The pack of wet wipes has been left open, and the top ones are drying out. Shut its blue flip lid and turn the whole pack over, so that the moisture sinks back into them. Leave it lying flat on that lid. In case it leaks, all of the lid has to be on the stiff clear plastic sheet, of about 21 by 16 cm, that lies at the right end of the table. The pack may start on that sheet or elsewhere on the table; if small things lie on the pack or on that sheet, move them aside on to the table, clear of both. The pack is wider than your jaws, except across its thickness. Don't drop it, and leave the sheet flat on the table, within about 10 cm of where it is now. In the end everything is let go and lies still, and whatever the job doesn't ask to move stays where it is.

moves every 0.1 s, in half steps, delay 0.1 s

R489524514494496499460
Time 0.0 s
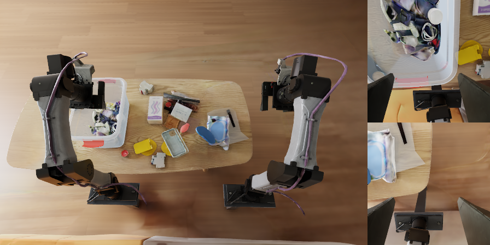C562 R586665357500589546600501498087 L410664359502588548600499496087

R480546526490494500460
R471566539484492498469
R470572542482492498490
R470570542482494496495
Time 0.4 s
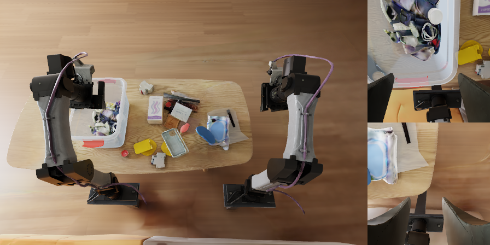C562 R582674362497592539600502504038 L410664359502588548600499496087

R472568541485494495500
R473568539485494495500
R473570539485496495500
R482548527489498495500
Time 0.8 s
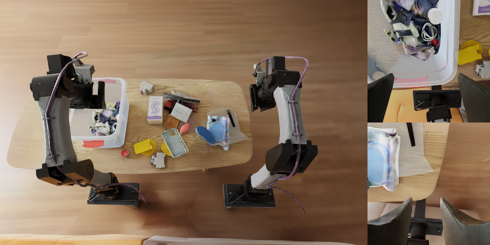C562 R576686369496595530600501510038 L410664359502588548600499496087

R482550527489498495500
R480552534489496495500
R472566541484494496500
R478552532489496495500
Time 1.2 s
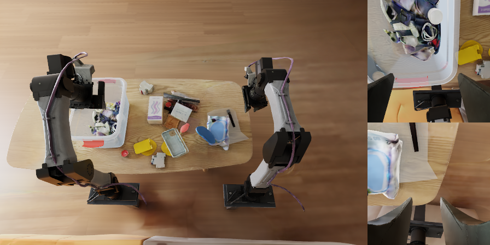C562 R572696373496598521599501514038 L410664359502588548600499496087

R480544536493496496500
R476540542495496495500
R472554551491494496500
R478540542495496497500
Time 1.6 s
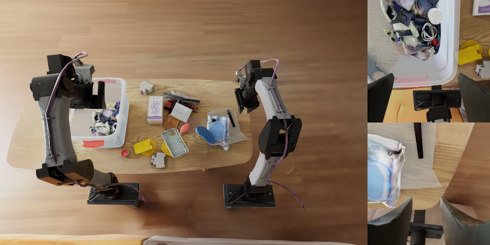C562 R568706378496599512598502518038 L410664359502588548600499496087

R480540543497496497500
R480536545501496496500
R477544548501496496500
R479542538499496496500
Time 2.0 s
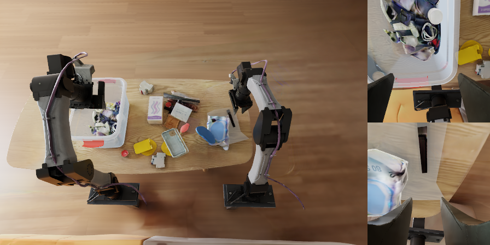C562 R565716382496600507598502521038 L410664359502588548600499496087

R486534534
R491524533507500497500
R493518529507502497500
R493520521
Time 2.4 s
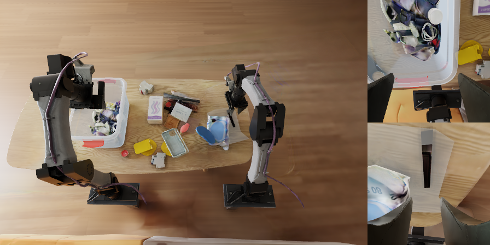C562 R564721386496600507598502522038 L410664359502588548600499496087

R494520517
R493520515
R493520513
R495522511
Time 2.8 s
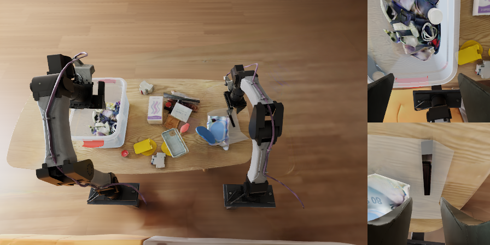C562 R563724388496600508598502522038 L410664359502588548600499496087

R496522507
R497518505
R498514502
R498512502
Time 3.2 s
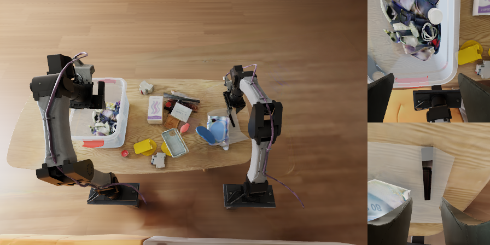C562 R563725388496600508598502522038 L410664359502588548600499496087

R498510502
R498510502
R498510502
R498508502
R500504500
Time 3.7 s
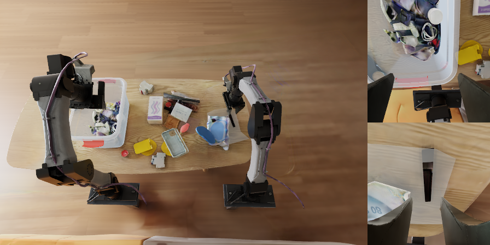C562 R562726388497600507598501521038 L410664359502588548600499496087

hold
hold
hold
hold
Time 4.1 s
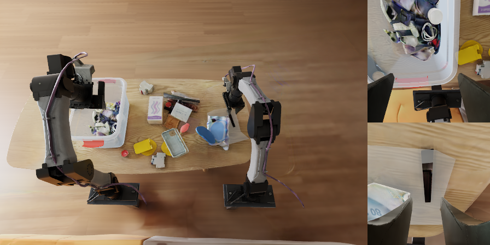C562 R562727388498600508598501521038 L410664359502588548600499496087

R502518502
R501530504
R502534500
R504532499
R504526501
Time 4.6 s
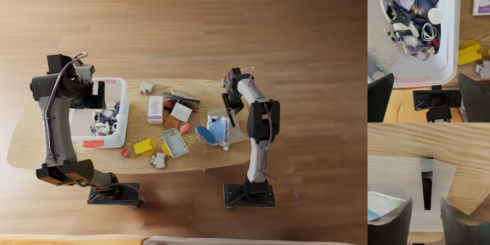C562 R562732389498600508598501521038 L410664359502588548600499496087

R504522501
R504518499
R504516499
R505518497
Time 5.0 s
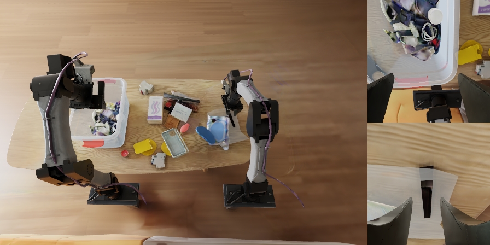C562 R562735390498600509598501521038 L410664359502588548600499496087

R503520497
R503518497
R503512495
R503508495
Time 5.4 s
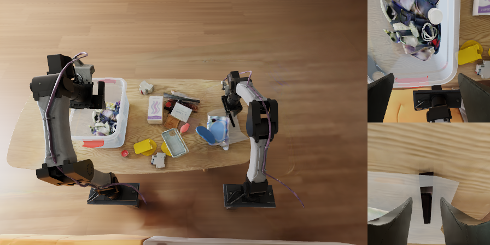C562 R562737390498600509598501521038 L410664359502588548600499496087

R505504495
R505504495
R503504495
R503504495
R503504495
R503504495
R503504495
R501504496
R501504496
R501504496
R500504498
R501504496
R500504498
R500504498
R500502498
R498502498
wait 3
R500502498498500500462
R500502498498500500462
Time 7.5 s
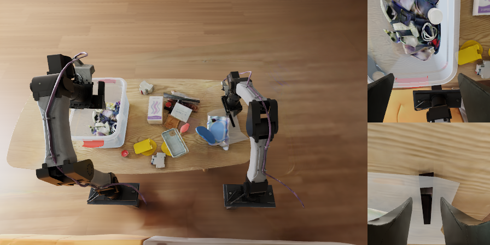C562 R563737390499600509598500522018 L410664359502588548600499496087

R498504500500502502482
R498502502500502502487
R496502499500502502487
R496502499500502502487
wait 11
R498476502
R497452505
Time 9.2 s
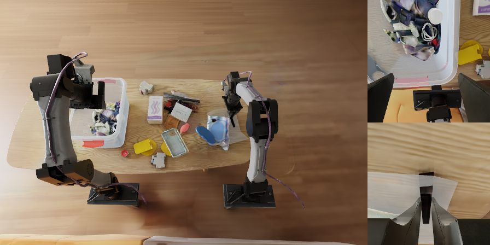C562 R563737390499600508598500521013 L410664359502588548600499496087

R491440523504486499490
R487428557517472498490
R487432575526458496490
R483440576528448496490
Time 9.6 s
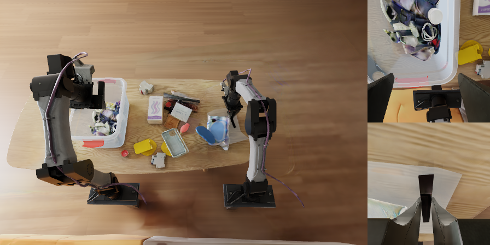C562 R562734390498600502596501527013 L410664359502588548600499496087

R483452568524442493490
R486456564522442493490
R487454567525442491490
R487450569525442491490
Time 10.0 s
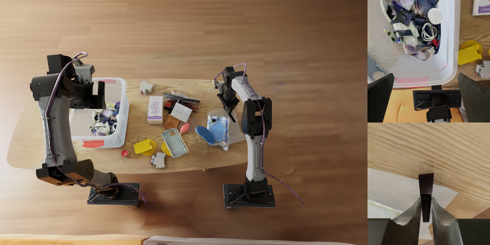C562 R559734396498600505586500550013 L410664359502588548600499496087

R487448569526440492490
R486448571526440492490
R489448569525440489490
R486448571525440489490
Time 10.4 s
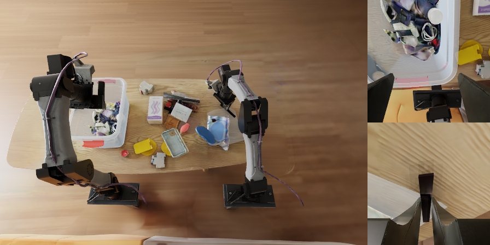C562 R556734402497600509570496571013 L410664359502588548600499496087

R487448569525440489490
R485448568525440489490
R487448569525442491490
R486450571526442492490
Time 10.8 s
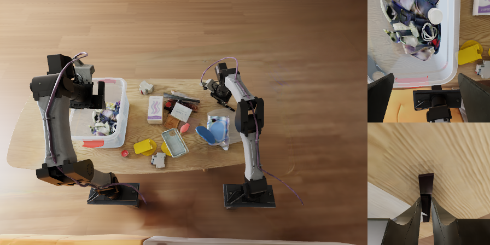C562 R554735408496599511549492587013 L410664359502588548600499496087

R487462565524454493490
R487470557522466495490
R488474553519478496490
R489470551519482496490
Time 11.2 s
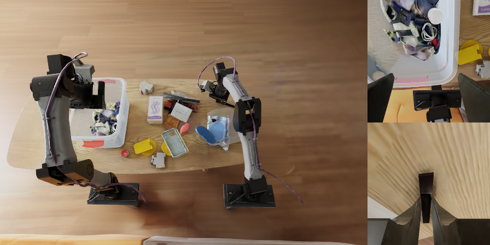C562 R553737413496599513534489593013 L410664359502588548600499496087

R490474545519486498490
R492480535515488497490
R493486531515490497490
R494492527513492499490
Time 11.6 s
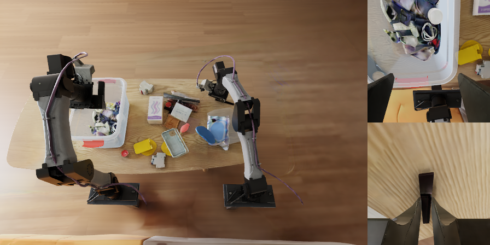C562 R553737415495599516532487594013 L410664359502588548600499496087

R494498525511492498490
R496500518509492498490
R496500518509492498490
R495500513507492497490
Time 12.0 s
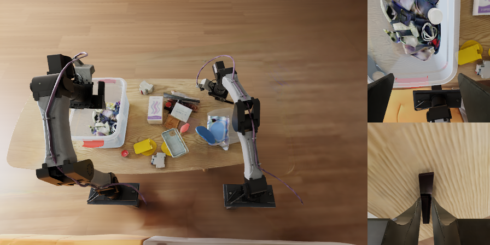C562 R553737417495598518532484593013 L410664359502588548600499496087

R495500511505492497490
R495500511505492497490
R495500511504492499490
R495500511504494499490
R495500511505494497490
R495500511504494499490
R495500511504494499490
R495500511504494499490
R495500511504494499490
R495500511504494499490
R495500511504494499490
R496498509504492499540
R499496506504494499540
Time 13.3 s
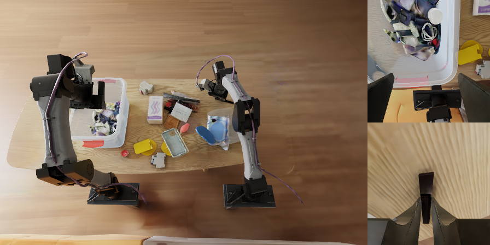C562 R553737418496598520531482593022 L410664359502588548600499496087

R497470493500496500534
R496450474493500503507
R484418462500504502500
R468384470518510502500
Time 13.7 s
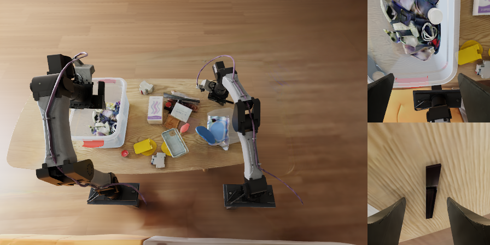C562 R554736413498599512531489594057 L410664359502588548600499496087

R442360456533516499500
R450360478537512498500
R445344471544516496500
R447348461549520493500
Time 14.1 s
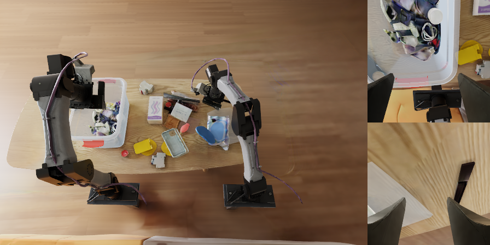C562 R543729403498599517534485593057 L410664359502588548600499496087

R448348441549528491500
R461366465544520494500
R458364466546522494500
R459364456549526493500
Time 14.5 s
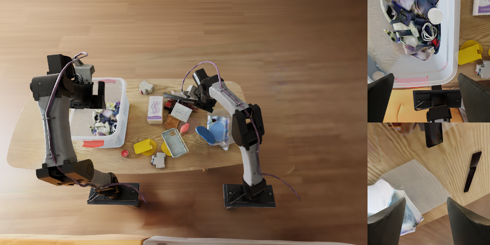C562 R534719392505596528540473588057 L410664359502588548600499496087

R460366450549530493500
R455366447548526496500
R465372453548526498500
R489392475543524499500
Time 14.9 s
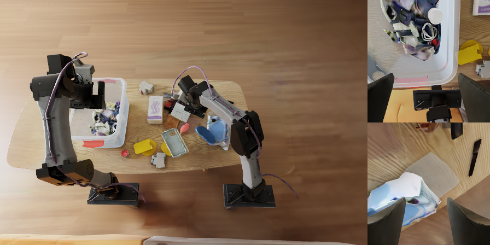C562 R524710381514591538544460580057 L410664359502588548600499496087

R488400471543522499500
R485406458543522499500
R473402445547524500500
R480404463544520504500
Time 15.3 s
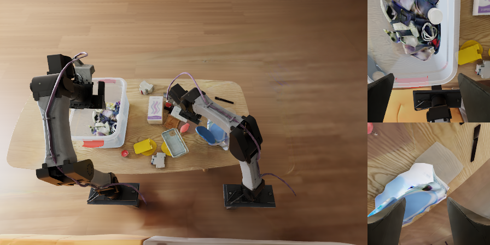C562 R519707372523587544547450573057 L410664359502588548600499496087

R486412464546522506500
R489420457546522504500
R484424445549524503500
R482424463545518508500
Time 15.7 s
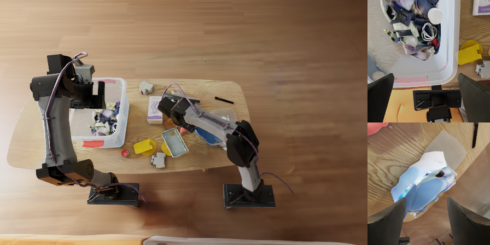C562 R516705362532579552548439563057 L410664359502588548600499496087

R484440462544518512500
R489454457542520512500
R487462448541520511500
R481466455538516515500
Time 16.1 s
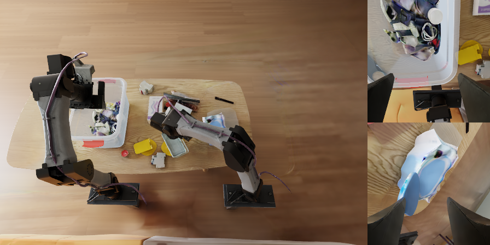C562 R514704352539570559549430552057 L410664359502588548600499496087

R488476473535514516500
R499484485530512513500
R507482497529510509500
R505476503527506508500
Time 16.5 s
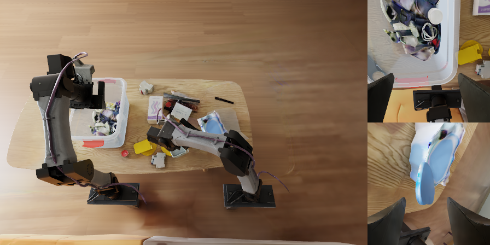C562 R514708346541567561554428543057 L410664359502588548600499496087

R501472504525502508500
R499470506523500507500
R496468507523500507500
R494468507523500509500
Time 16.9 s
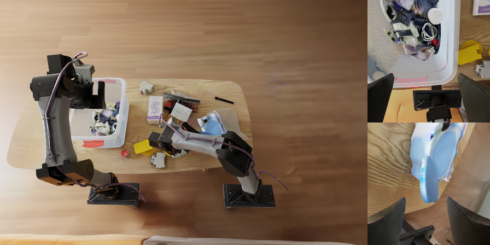C562 R516710344544565562554426539057 L410664359502588548600499496087

R494468507523498509500
R493466511521498507500
R491460514521496509500
R488458518521496509500
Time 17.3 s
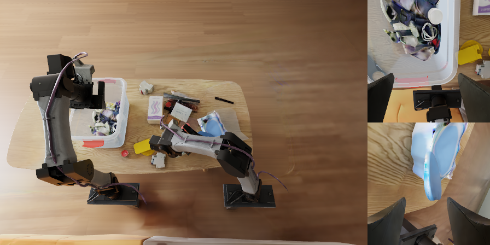C562 R517712342545564563555425537057 L410664359502588548600499496087

R490458518519496508500
R488458518519494508500
R488458518519494508500
R490460516517496508500
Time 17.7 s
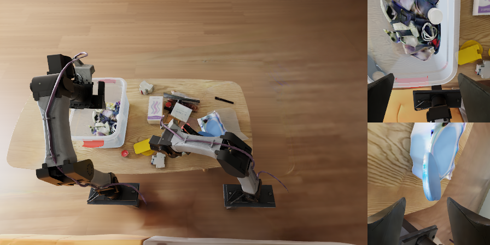C562 R517711343545562564554424535057 L410664359502588548600499496087

R491464512512496509500
R492468510510498510500
R492474506506498510500
R493486503
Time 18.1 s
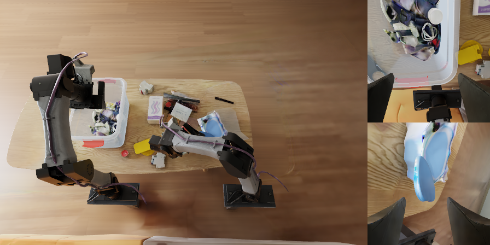C562 R516707344542559568556423532057 L410664359502588548600499496087

R496496501
hold
hold
hold
hold
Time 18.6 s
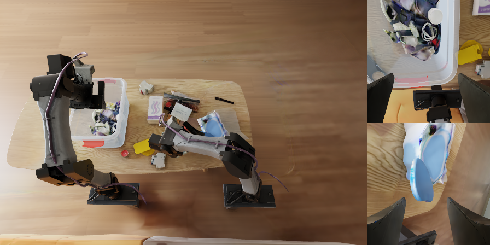C562 R516706345541559569557424532057 L410664359502588548600499496087

R503506495497492497500
R508510494497484495500
R522514484494470488500
R535516481492462480500
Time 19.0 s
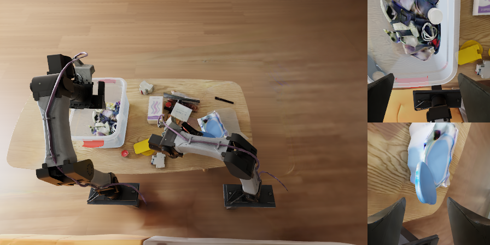C562 R514707344534561572557426535057 L410664359502588548600499496087

R541516481492456474500
R543518483490452471500
R541526499492462472500
R538530513492474472500
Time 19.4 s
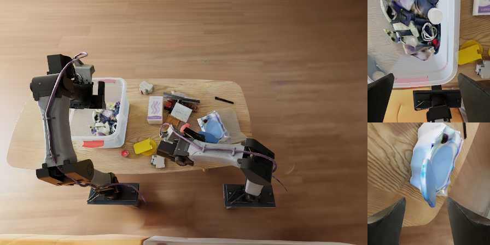C562 R517709342519561577546425547057 L410664359502588548600499496087

R535534518494482474500
R536536520493490478500
R536530520493496484500
R533526518495500487500
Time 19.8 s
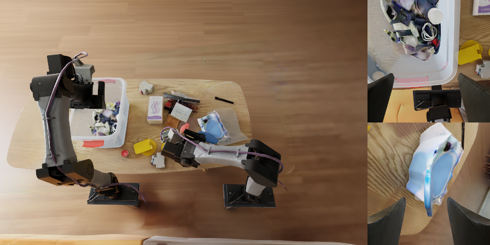C562 R518713346516560579537423551057 L410664359502588548600499496087

R530526513494500488500
R528528512494502490500
R530530513494502490500
R530530511492502490500
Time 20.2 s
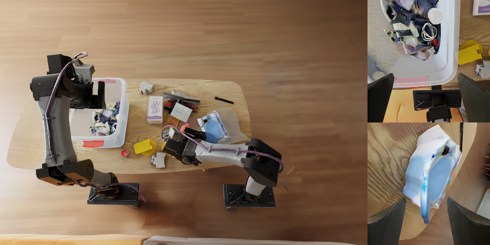C562 R519713348516559579537422551057 L410664359502588548600499496087

R530530505492502490500
R526528502492502492500
R523526497492502492500
R523526497492502492500
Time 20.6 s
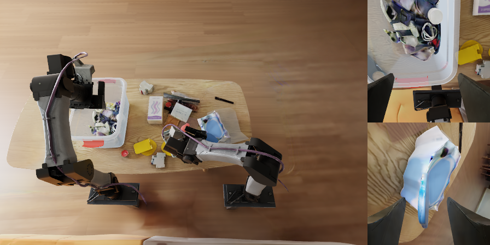C562 R519714349516559579535422551057 L410664359502588548600499496087

R523526497491504494500
R523526497491504494500
R519522498493502494500
R513516497495502495500
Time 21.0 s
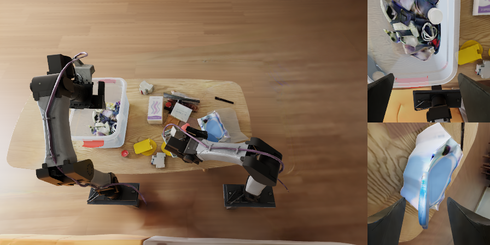C562 R522716349518560578535422552057 L410664359502588548600499496087

R507510497
R502506498
R502506500
R502506500
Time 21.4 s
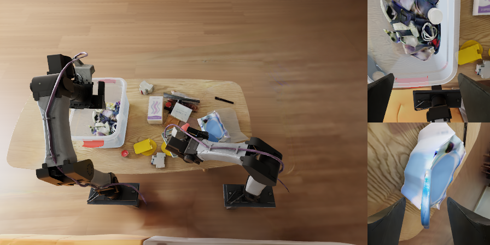C562 R522716349519561577534423553057 L410664359502588548600499496087

R500504500
hold
hold
hold
hold
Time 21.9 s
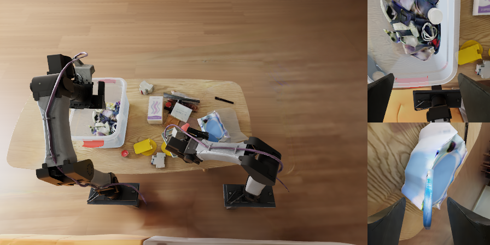C562 R522717349520561577533422554057 L410664359502588548600499496087

hold
R498498502502500502460
R498498502502500502460
R498498500502500500461
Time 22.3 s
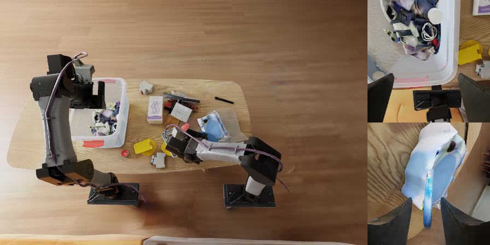C562 R522717349520561577534422553017 L410664359502588548600499496087

R500498500502500500482
R497502497497498503493
R495506497495498503493
R495506497495498503493
R495506497
R497504497
R498500500490498508493
R502498502483498513493
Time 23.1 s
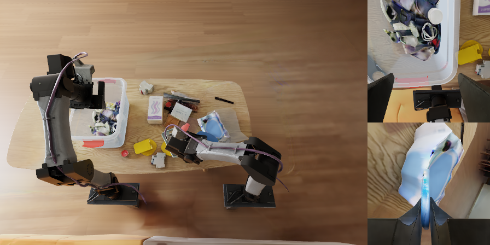C562 R523716349521559578534421551008 L410664359502588548600499496087

R503492505471498520493
R504488509463498527493
R506486510458498530493
R506484510458496532493
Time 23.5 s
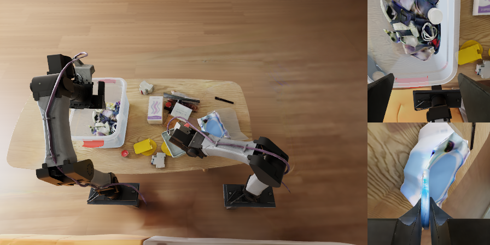C562 R524714351513573567543435563008 L410664359502588548600499496087

R506484510456496531493
R506482508456496533493
R512474511461498536493
R516468512465500539493
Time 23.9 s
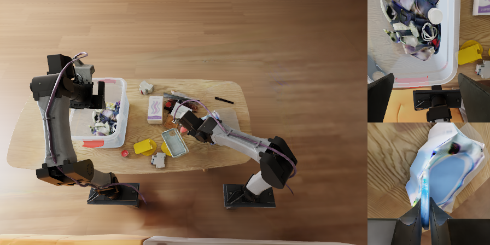C562 R526712354499588548552460575007 L410664359502588548600499496087

R522460513470502542493
R523450517474502543493
R529446519479504547493
R530442521485506548493
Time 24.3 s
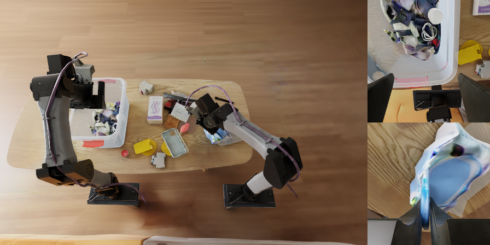C562 R532710356482593530563487577007 L410664359502588548600499496087

R532436524493508550493
R536434524497510551493
R540438523499512549493
R542442522503512550493
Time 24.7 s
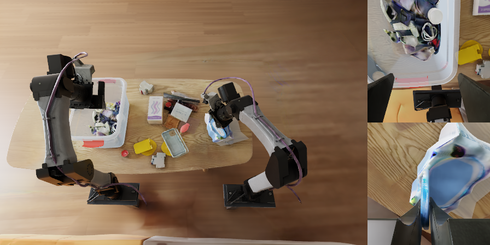C562 R540705360462589526572511569007 L410664359502588548600499496087

R541450517505512550493
R542458512507512551493
R544472504509514549493
R547480500510516547493
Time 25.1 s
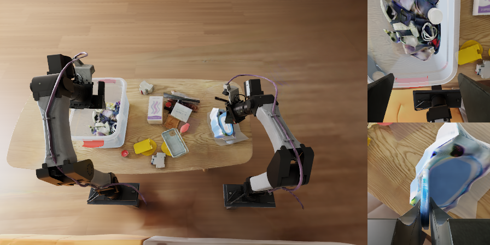C562 R550702364445577532576530558008 L410664359502588548600499496087

R548488498511514543493
R546496496509514543493
R543502493508510539493
R541508491505508534493
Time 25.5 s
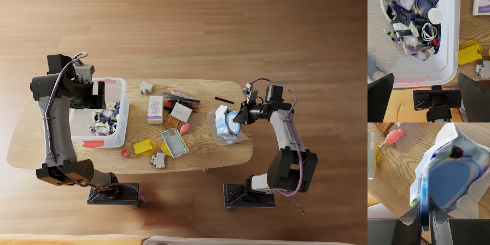C562 R559701365432560543573548549008 L410664359502588548600499496087

R526506494505502522493
R521512497504498519493
R519514496502498519493
R523516497501498521493
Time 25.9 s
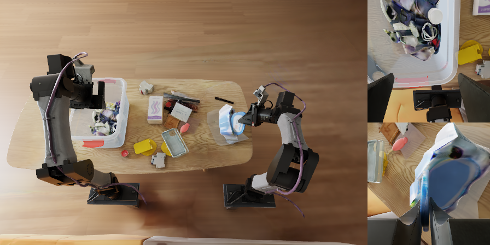C562 R564702365427550546568557546008 L410664359502588548600499496087

R517516498503498513493
R515516497502498509493
R515518497503498507493
R519518498502498509493
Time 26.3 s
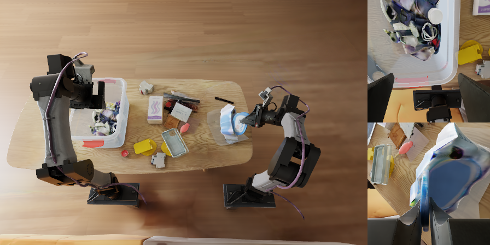C562 R566702365423543547563563546008 L410664359502588548600499496087

R519520498502498509493
R521520499503498507493
R516518500
R514516501
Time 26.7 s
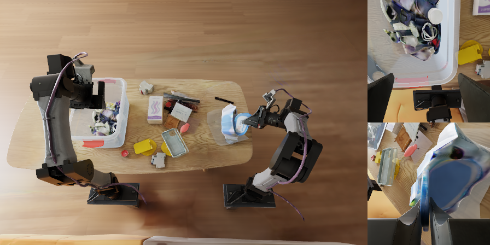C562 R568703364420536547557568545008 L410664359502588548600499496087

R510514502502496492493
R510514502502496490493
R509514504502498490493
R509514504502498490493
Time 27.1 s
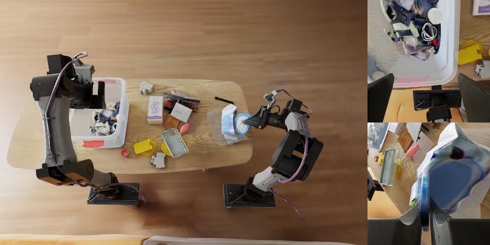C562 R569703364419535547556569546008 L410664359502588548600499496087

R510514502500498490493
R510514502500498490493
R508514502500500490493
R508512502500500492493
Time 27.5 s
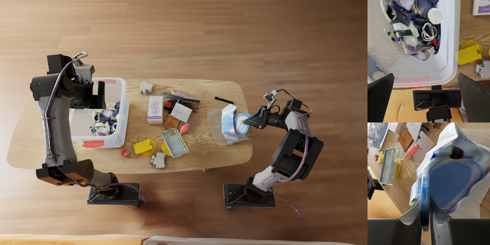C562 R569704364419535546556568547008 L410664359502588548600499496087

R506512501500500492493
R506510501499500494493
R506510499499500494493
R506510499499500494493
R506510501499500494493
R506510501499500494493
R506510499499500494493
R506510499499500494493
R506510501499500494493
R506510501499500494493
R513512497502506498493
R520512492506512501493
R528516486507518504493
R521516478503518505493
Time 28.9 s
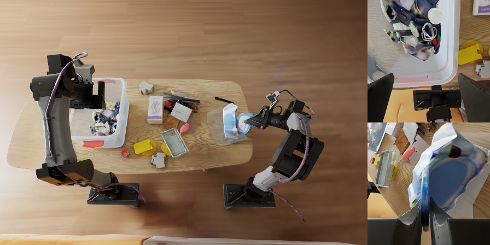C562 R574705366422534553560564548008 L410664359502588548600499496087

R504506474496512509493
R499506475493512511493
R499504475493512511493
R499504475493514513493
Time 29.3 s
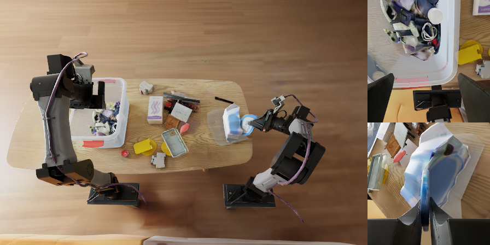C562 R577707364426532559563562546008 L410664359502588548600499496087

R495502478493510513493
R495506476491512512493
R497508477491514512493
R497508477491512512493
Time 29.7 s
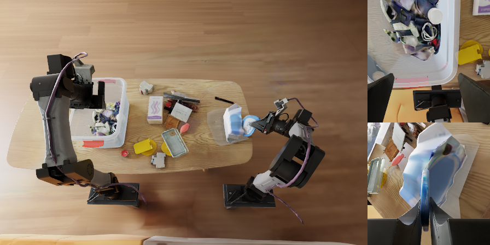C562 R579707363429530564565563543008 L410664359502588548600499496087

R492508480492508510493
R490506481492504510493
R487506483492504508493
R487506483492502508493
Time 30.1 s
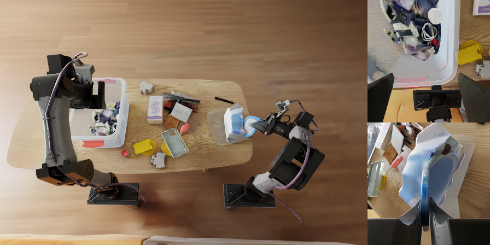C562 R579707363430529565565564541008 L410664359502588548600499496087

R486506482492502508493
R487506485492502508493
R490506488490502506493
R494506490491502504493
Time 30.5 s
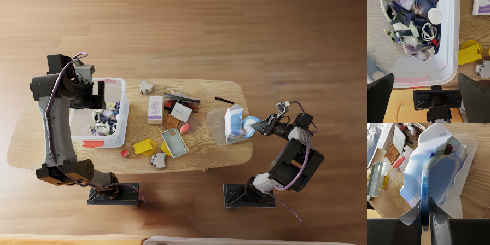C562 R578707362430528565564565541007 L410664359502588548600499496087

R495506493493502503493
R497504495
R498504498
R500504500
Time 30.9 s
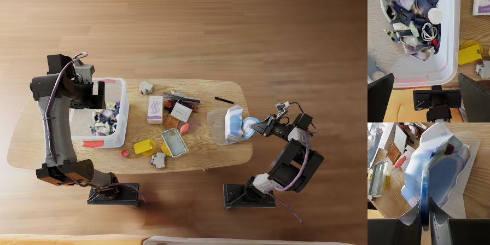C562 R578707361430528565564566540007 L410664359502588548600499496087

hold
hold
R500502500498500500540
R500502500500500500540
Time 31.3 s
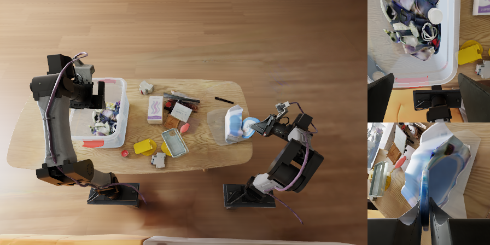C562 R578709361431531565565567537018 L410664359502588548600499496087

R500494502504498501540
R496476509511496507540
R496472509513496507535
R496472509512496509516
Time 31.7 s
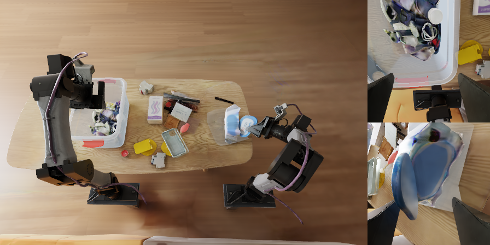C562 R578712360433535565567566533085 L410664359502588548600499496087

R494474509510496508500
R496476507509496506500
R499482506505498503500
R520478486503500497500
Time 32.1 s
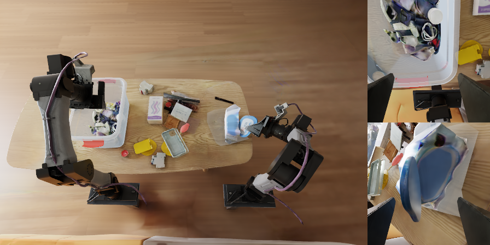C562 R578709360431531565565567537086 L410664359502588548600499496087

R538476466496504491500
R559472456501506476500
R566474453504504462500
R531480464499504449500
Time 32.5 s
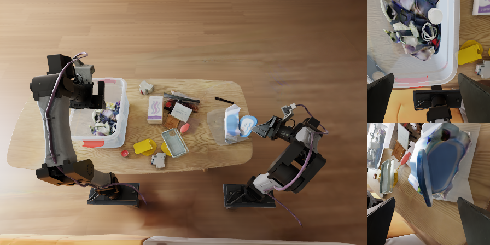C562 R583702353433534566564571528086 L410664359502588548600499496087

R497482477493506439500
R466476478483512441500
R445486471469520456500
R447502470459528462500
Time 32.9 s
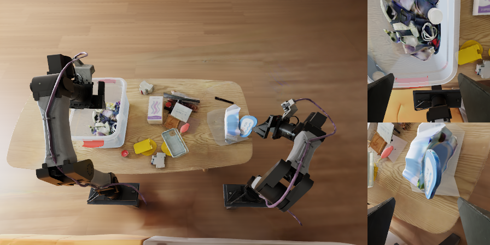C562 R579693352446550568583544533086 L410664359502588548600499496087

R457508472457534464500
R469512483460540458500
R480508498466542451500
R490516516473544449500
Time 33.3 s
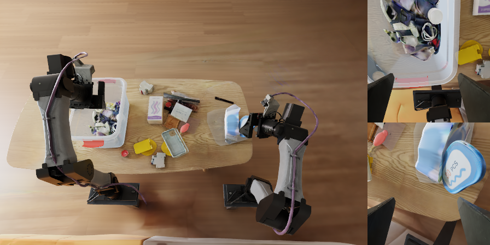C562 R565693349460570559592532524086 L410664359502588548600499496087

R501528531477546446500
R521530527483544457500
R526526530488540460500
R523514534496534462500
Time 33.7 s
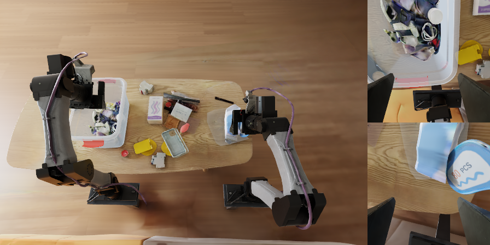C562 R561698351481583552598516510086 L410664359502588548600499496087

R512512536496528464500
R514512530497526469500
R517508526500522471500
R516502520501520476500
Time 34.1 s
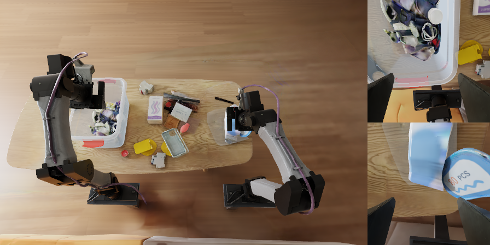C562 R559701355495587548600504504086 L410664359502588548600499496087

R514500520503518476500
R513500517503516478500
R513502515501514478500
R513502515500514480500
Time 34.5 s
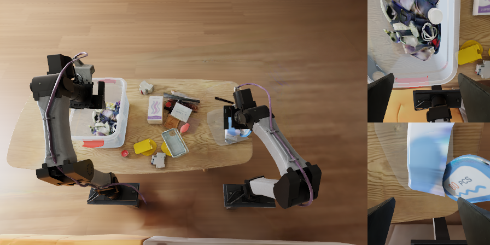C562 R558703358502588547600497500086 L410664359502588548600499496087

R515498514502512482500
R517496508504510484500
R519492506505508487500
R518492504505508489500
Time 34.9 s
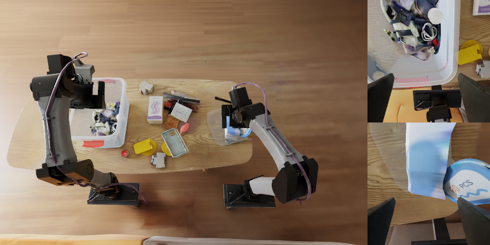C562 R558703359506589546600494499086 L410664359502588548600499496087

R518492504505508489500
R518492504505508489500
R513494505505506489500
R512496503502504492500
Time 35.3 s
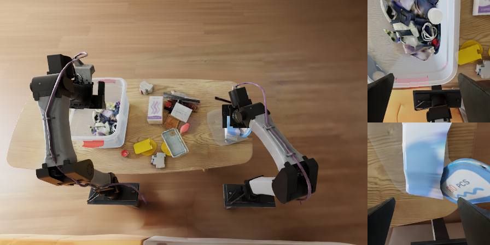C562 R559703359509588547600491496086 L410664359502588548600499496087

R508498502
R504500501
hold
hold
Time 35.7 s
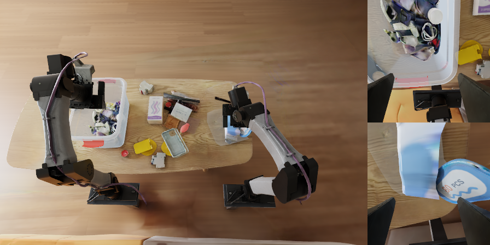C562 R560702359512587547599489495086 L410664359502588548600499496087

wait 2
R493516511496500501500
R489530522492502500500
R492546527489502502500
R497548530491502502500
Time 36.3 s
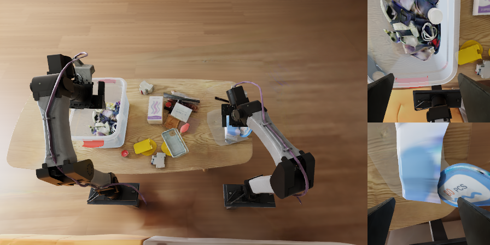C562 R559707362513589543599487495086 L410664359502588548600499496087

R500544527493500505500
R505546524488500506500
R505534513491500504500
R503530513491498504500
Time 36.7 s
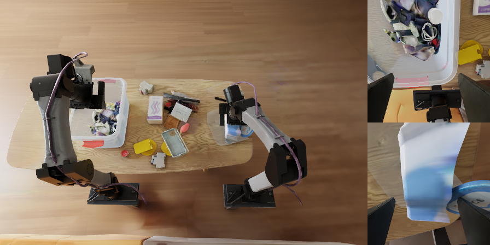C562 R559714365514591538599487494086 L410664359502588548600499496087

R500524516492498506500
R500526518492498506500
R499520514494498507500
R497516512495496505500
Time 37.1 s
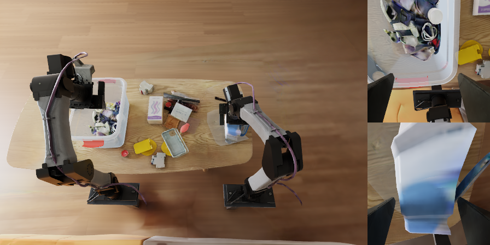C562 R559718367515593534599487494086 L410664359502588548600499496087

R497514512497498505500
R497516514497498505500
R497518512494498507500
R497518514494498507500
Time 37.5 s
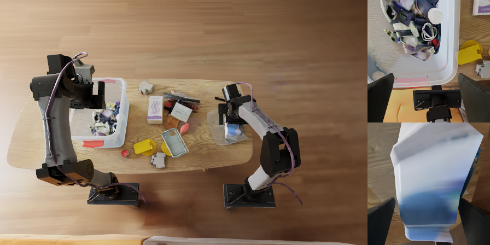C562 R559720368515593532599487494086 L410664359502588548600499496087

R497514512496498507500
R498510508499498506500
R499504506499498506500
R499504504499498506500
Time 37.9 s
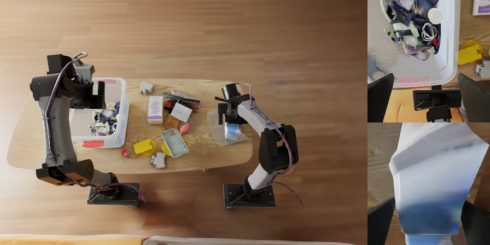C562 R559721369514594531599487494086 L410664359502588548600499496087

R499504504
R499504504
R500502502
hold
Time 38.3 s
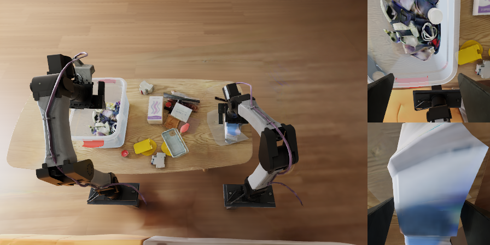C562 R559721369513594530599489494086 L410664359502588548600499496087

hold
hold
hold
hold
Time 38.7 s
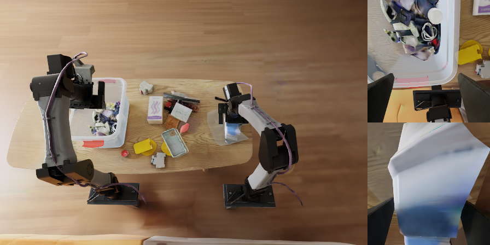C562 R559721369511595530599490495086 L410664359502588548600499496087

hold
R500500502502500500460
R500500502502500498460
R500500498500500498460
R499502496500500500460
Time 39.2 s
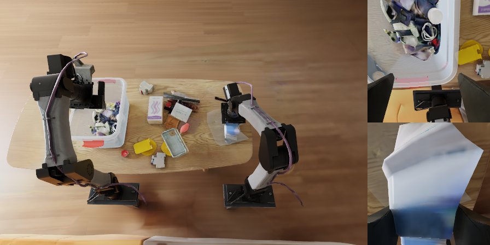C562 R559721370512594531599489495060 L410664359502588548600499496087

R498502498500500500460
R498502498500500500460
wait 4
R501474496
R501446496
R497426503504502511490
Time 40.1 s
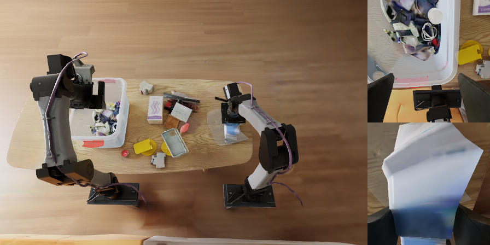C562 R559720368512595528599488495060 L410664359502588548600499496087

R490416518513504525490
R487422532522508540490
R488428528522512546490
R484436525523512552490
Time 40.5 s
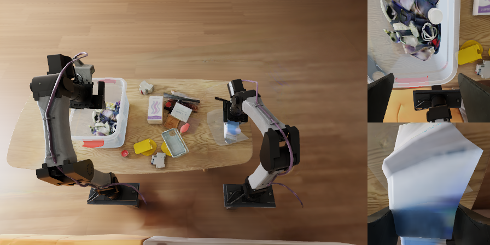C562 R559715369500596528600502492060 L410664359502588548600499496087

R479444522522510556490
R475458513520510558490
R473470502515508559490
R469474499515508561490
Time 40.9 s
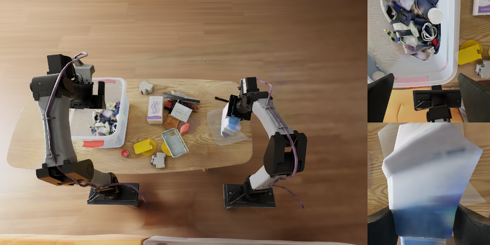C562 R558713374480590538595527485060 L410664359502588548600499496087

R469472501515508561490
R467470501515506563490
R465468502517506563490
R465470500516506565490
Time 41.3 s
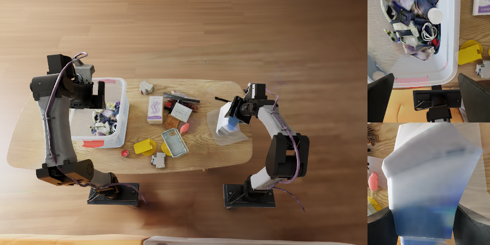C562 R556716375461580546584551482060 L410664359502588548600499496087

R463472500514506565490
R462474498514504567490
R462476498511502568490
R462488494509502568490
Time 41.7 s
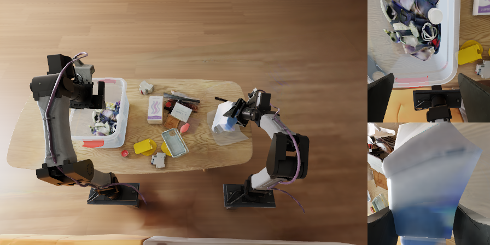C562 R554718378446562557566573484060 L410664359502588548600499496087

R463502490505500569490
R469504481494498554490
R473506475487496548490
R479498485495496540490
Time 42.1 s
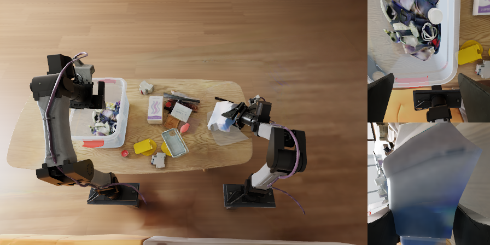C562 R551722379436545563547587485060 L410664359502588548600499496087

R483496492498496536490
R487498487493494531490
R489498485492494525490
R490496488496494518490
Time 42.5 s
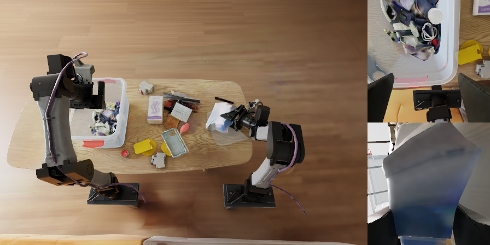C562 R549725379433537564537592485060 L410664359502588548600499496087

R492496490499494514490
R494500490499492514490
R494500490499492512490
R494496488499492512490
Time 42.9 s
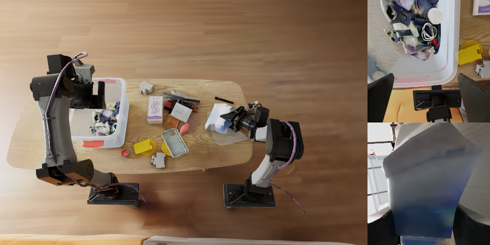C562 R549726379431535564534593486060 L410664359502588548600499496087

R494496488498494510490
R496494489498494510490
R496494489496494507490
R496494489496494507490
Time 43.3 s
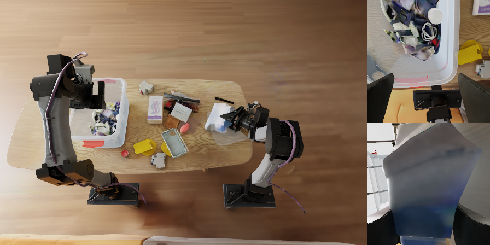C562 R549726379431534564533593487060 L410664359502588548600499496087

R496494489498494508490
R496494491498496508490
R497494493499496506490
R497496495
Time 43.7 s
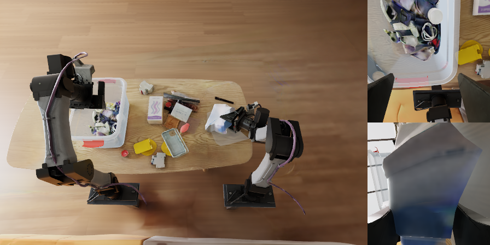C562 R548726378429533562531594485060 L410664359502588548600499496087

R498496498
hold
hold
hold
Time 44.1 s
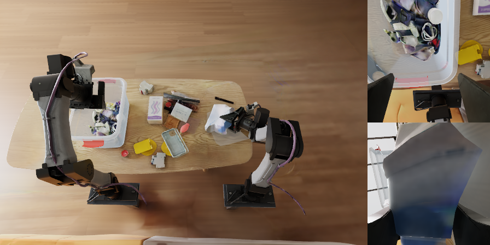C562 R548725378428532562530594486060 L410664359502588548600499496087

hold
R502498502500500498517
R502498502500500498517
R502498502502500498513
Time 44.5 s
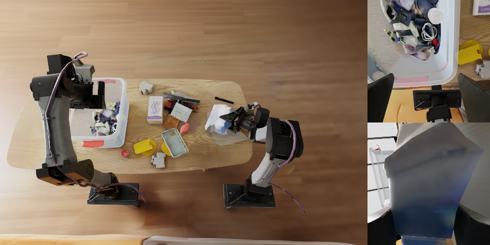C562 R548725377427532561529595486075 L410664359502588548600499496087

R503500505
R503500505
R503500505
R503500505
R503500505
R513502495
R524502485
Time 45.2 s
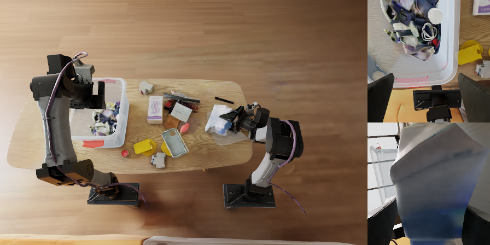C562 R548725377427532561529595486076 L410664359502588548600499496087

R532504476
R530502466
R528500459
R527496455
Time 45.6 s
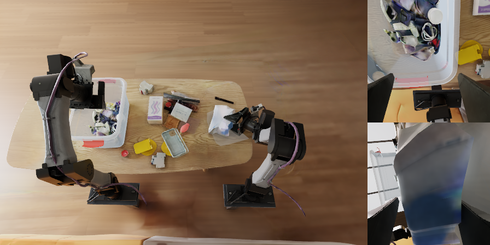C562 R555726375430533563530594484076 L410664359502588548600499496087

R530472449504494501500
R535448444506492501500
R527410455511492498500
R519382469515490495500
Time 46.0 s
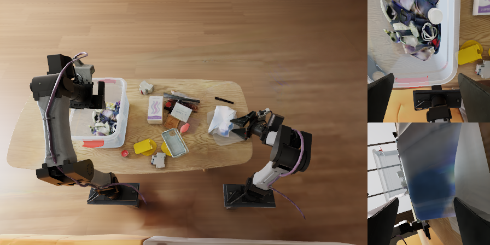C562 R561720366430535562526594476076 L410664359502588548600499496087

R512372492520490492500
R512378501522494493500
R506426501515494495500
R502466500509496496500
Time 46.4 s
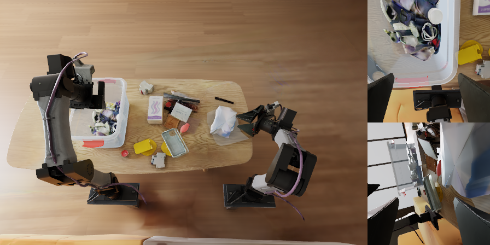C562 R563701365429531563528595485076 L410664359502588548600499496087

R500492500
hold
hold
hold
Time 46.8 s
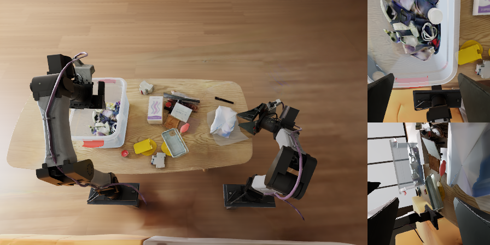C562 R563700365428531562529595486076 L410664359502588548600499496087

hold
hold
hold
hold
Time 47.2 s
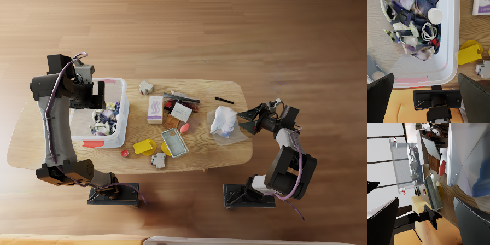C562 R563700365428531562530595487076 L410664359502588548600499496087

hold
hold
hold
hold
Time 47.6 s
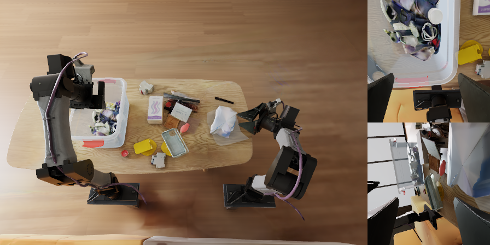C562 R563700365428531562530595487076 L410664359502588548600499496087

hold
hold
hold
hold
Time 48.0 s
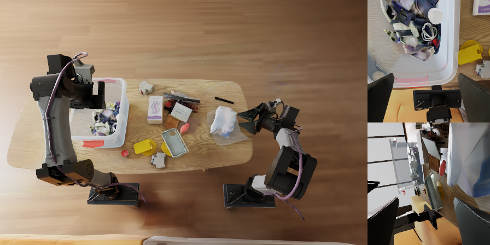C562 R563700365428531562530595487076 L410664359502588548600499496087

hold
hold
hold
hold
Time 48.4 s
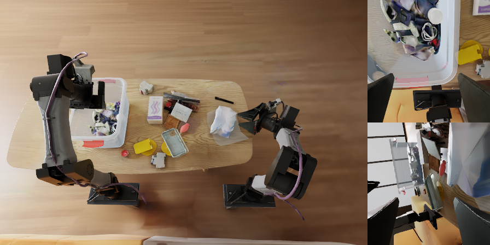C562 R563700365428531562530595487076 L410664359502588548600499496087

done
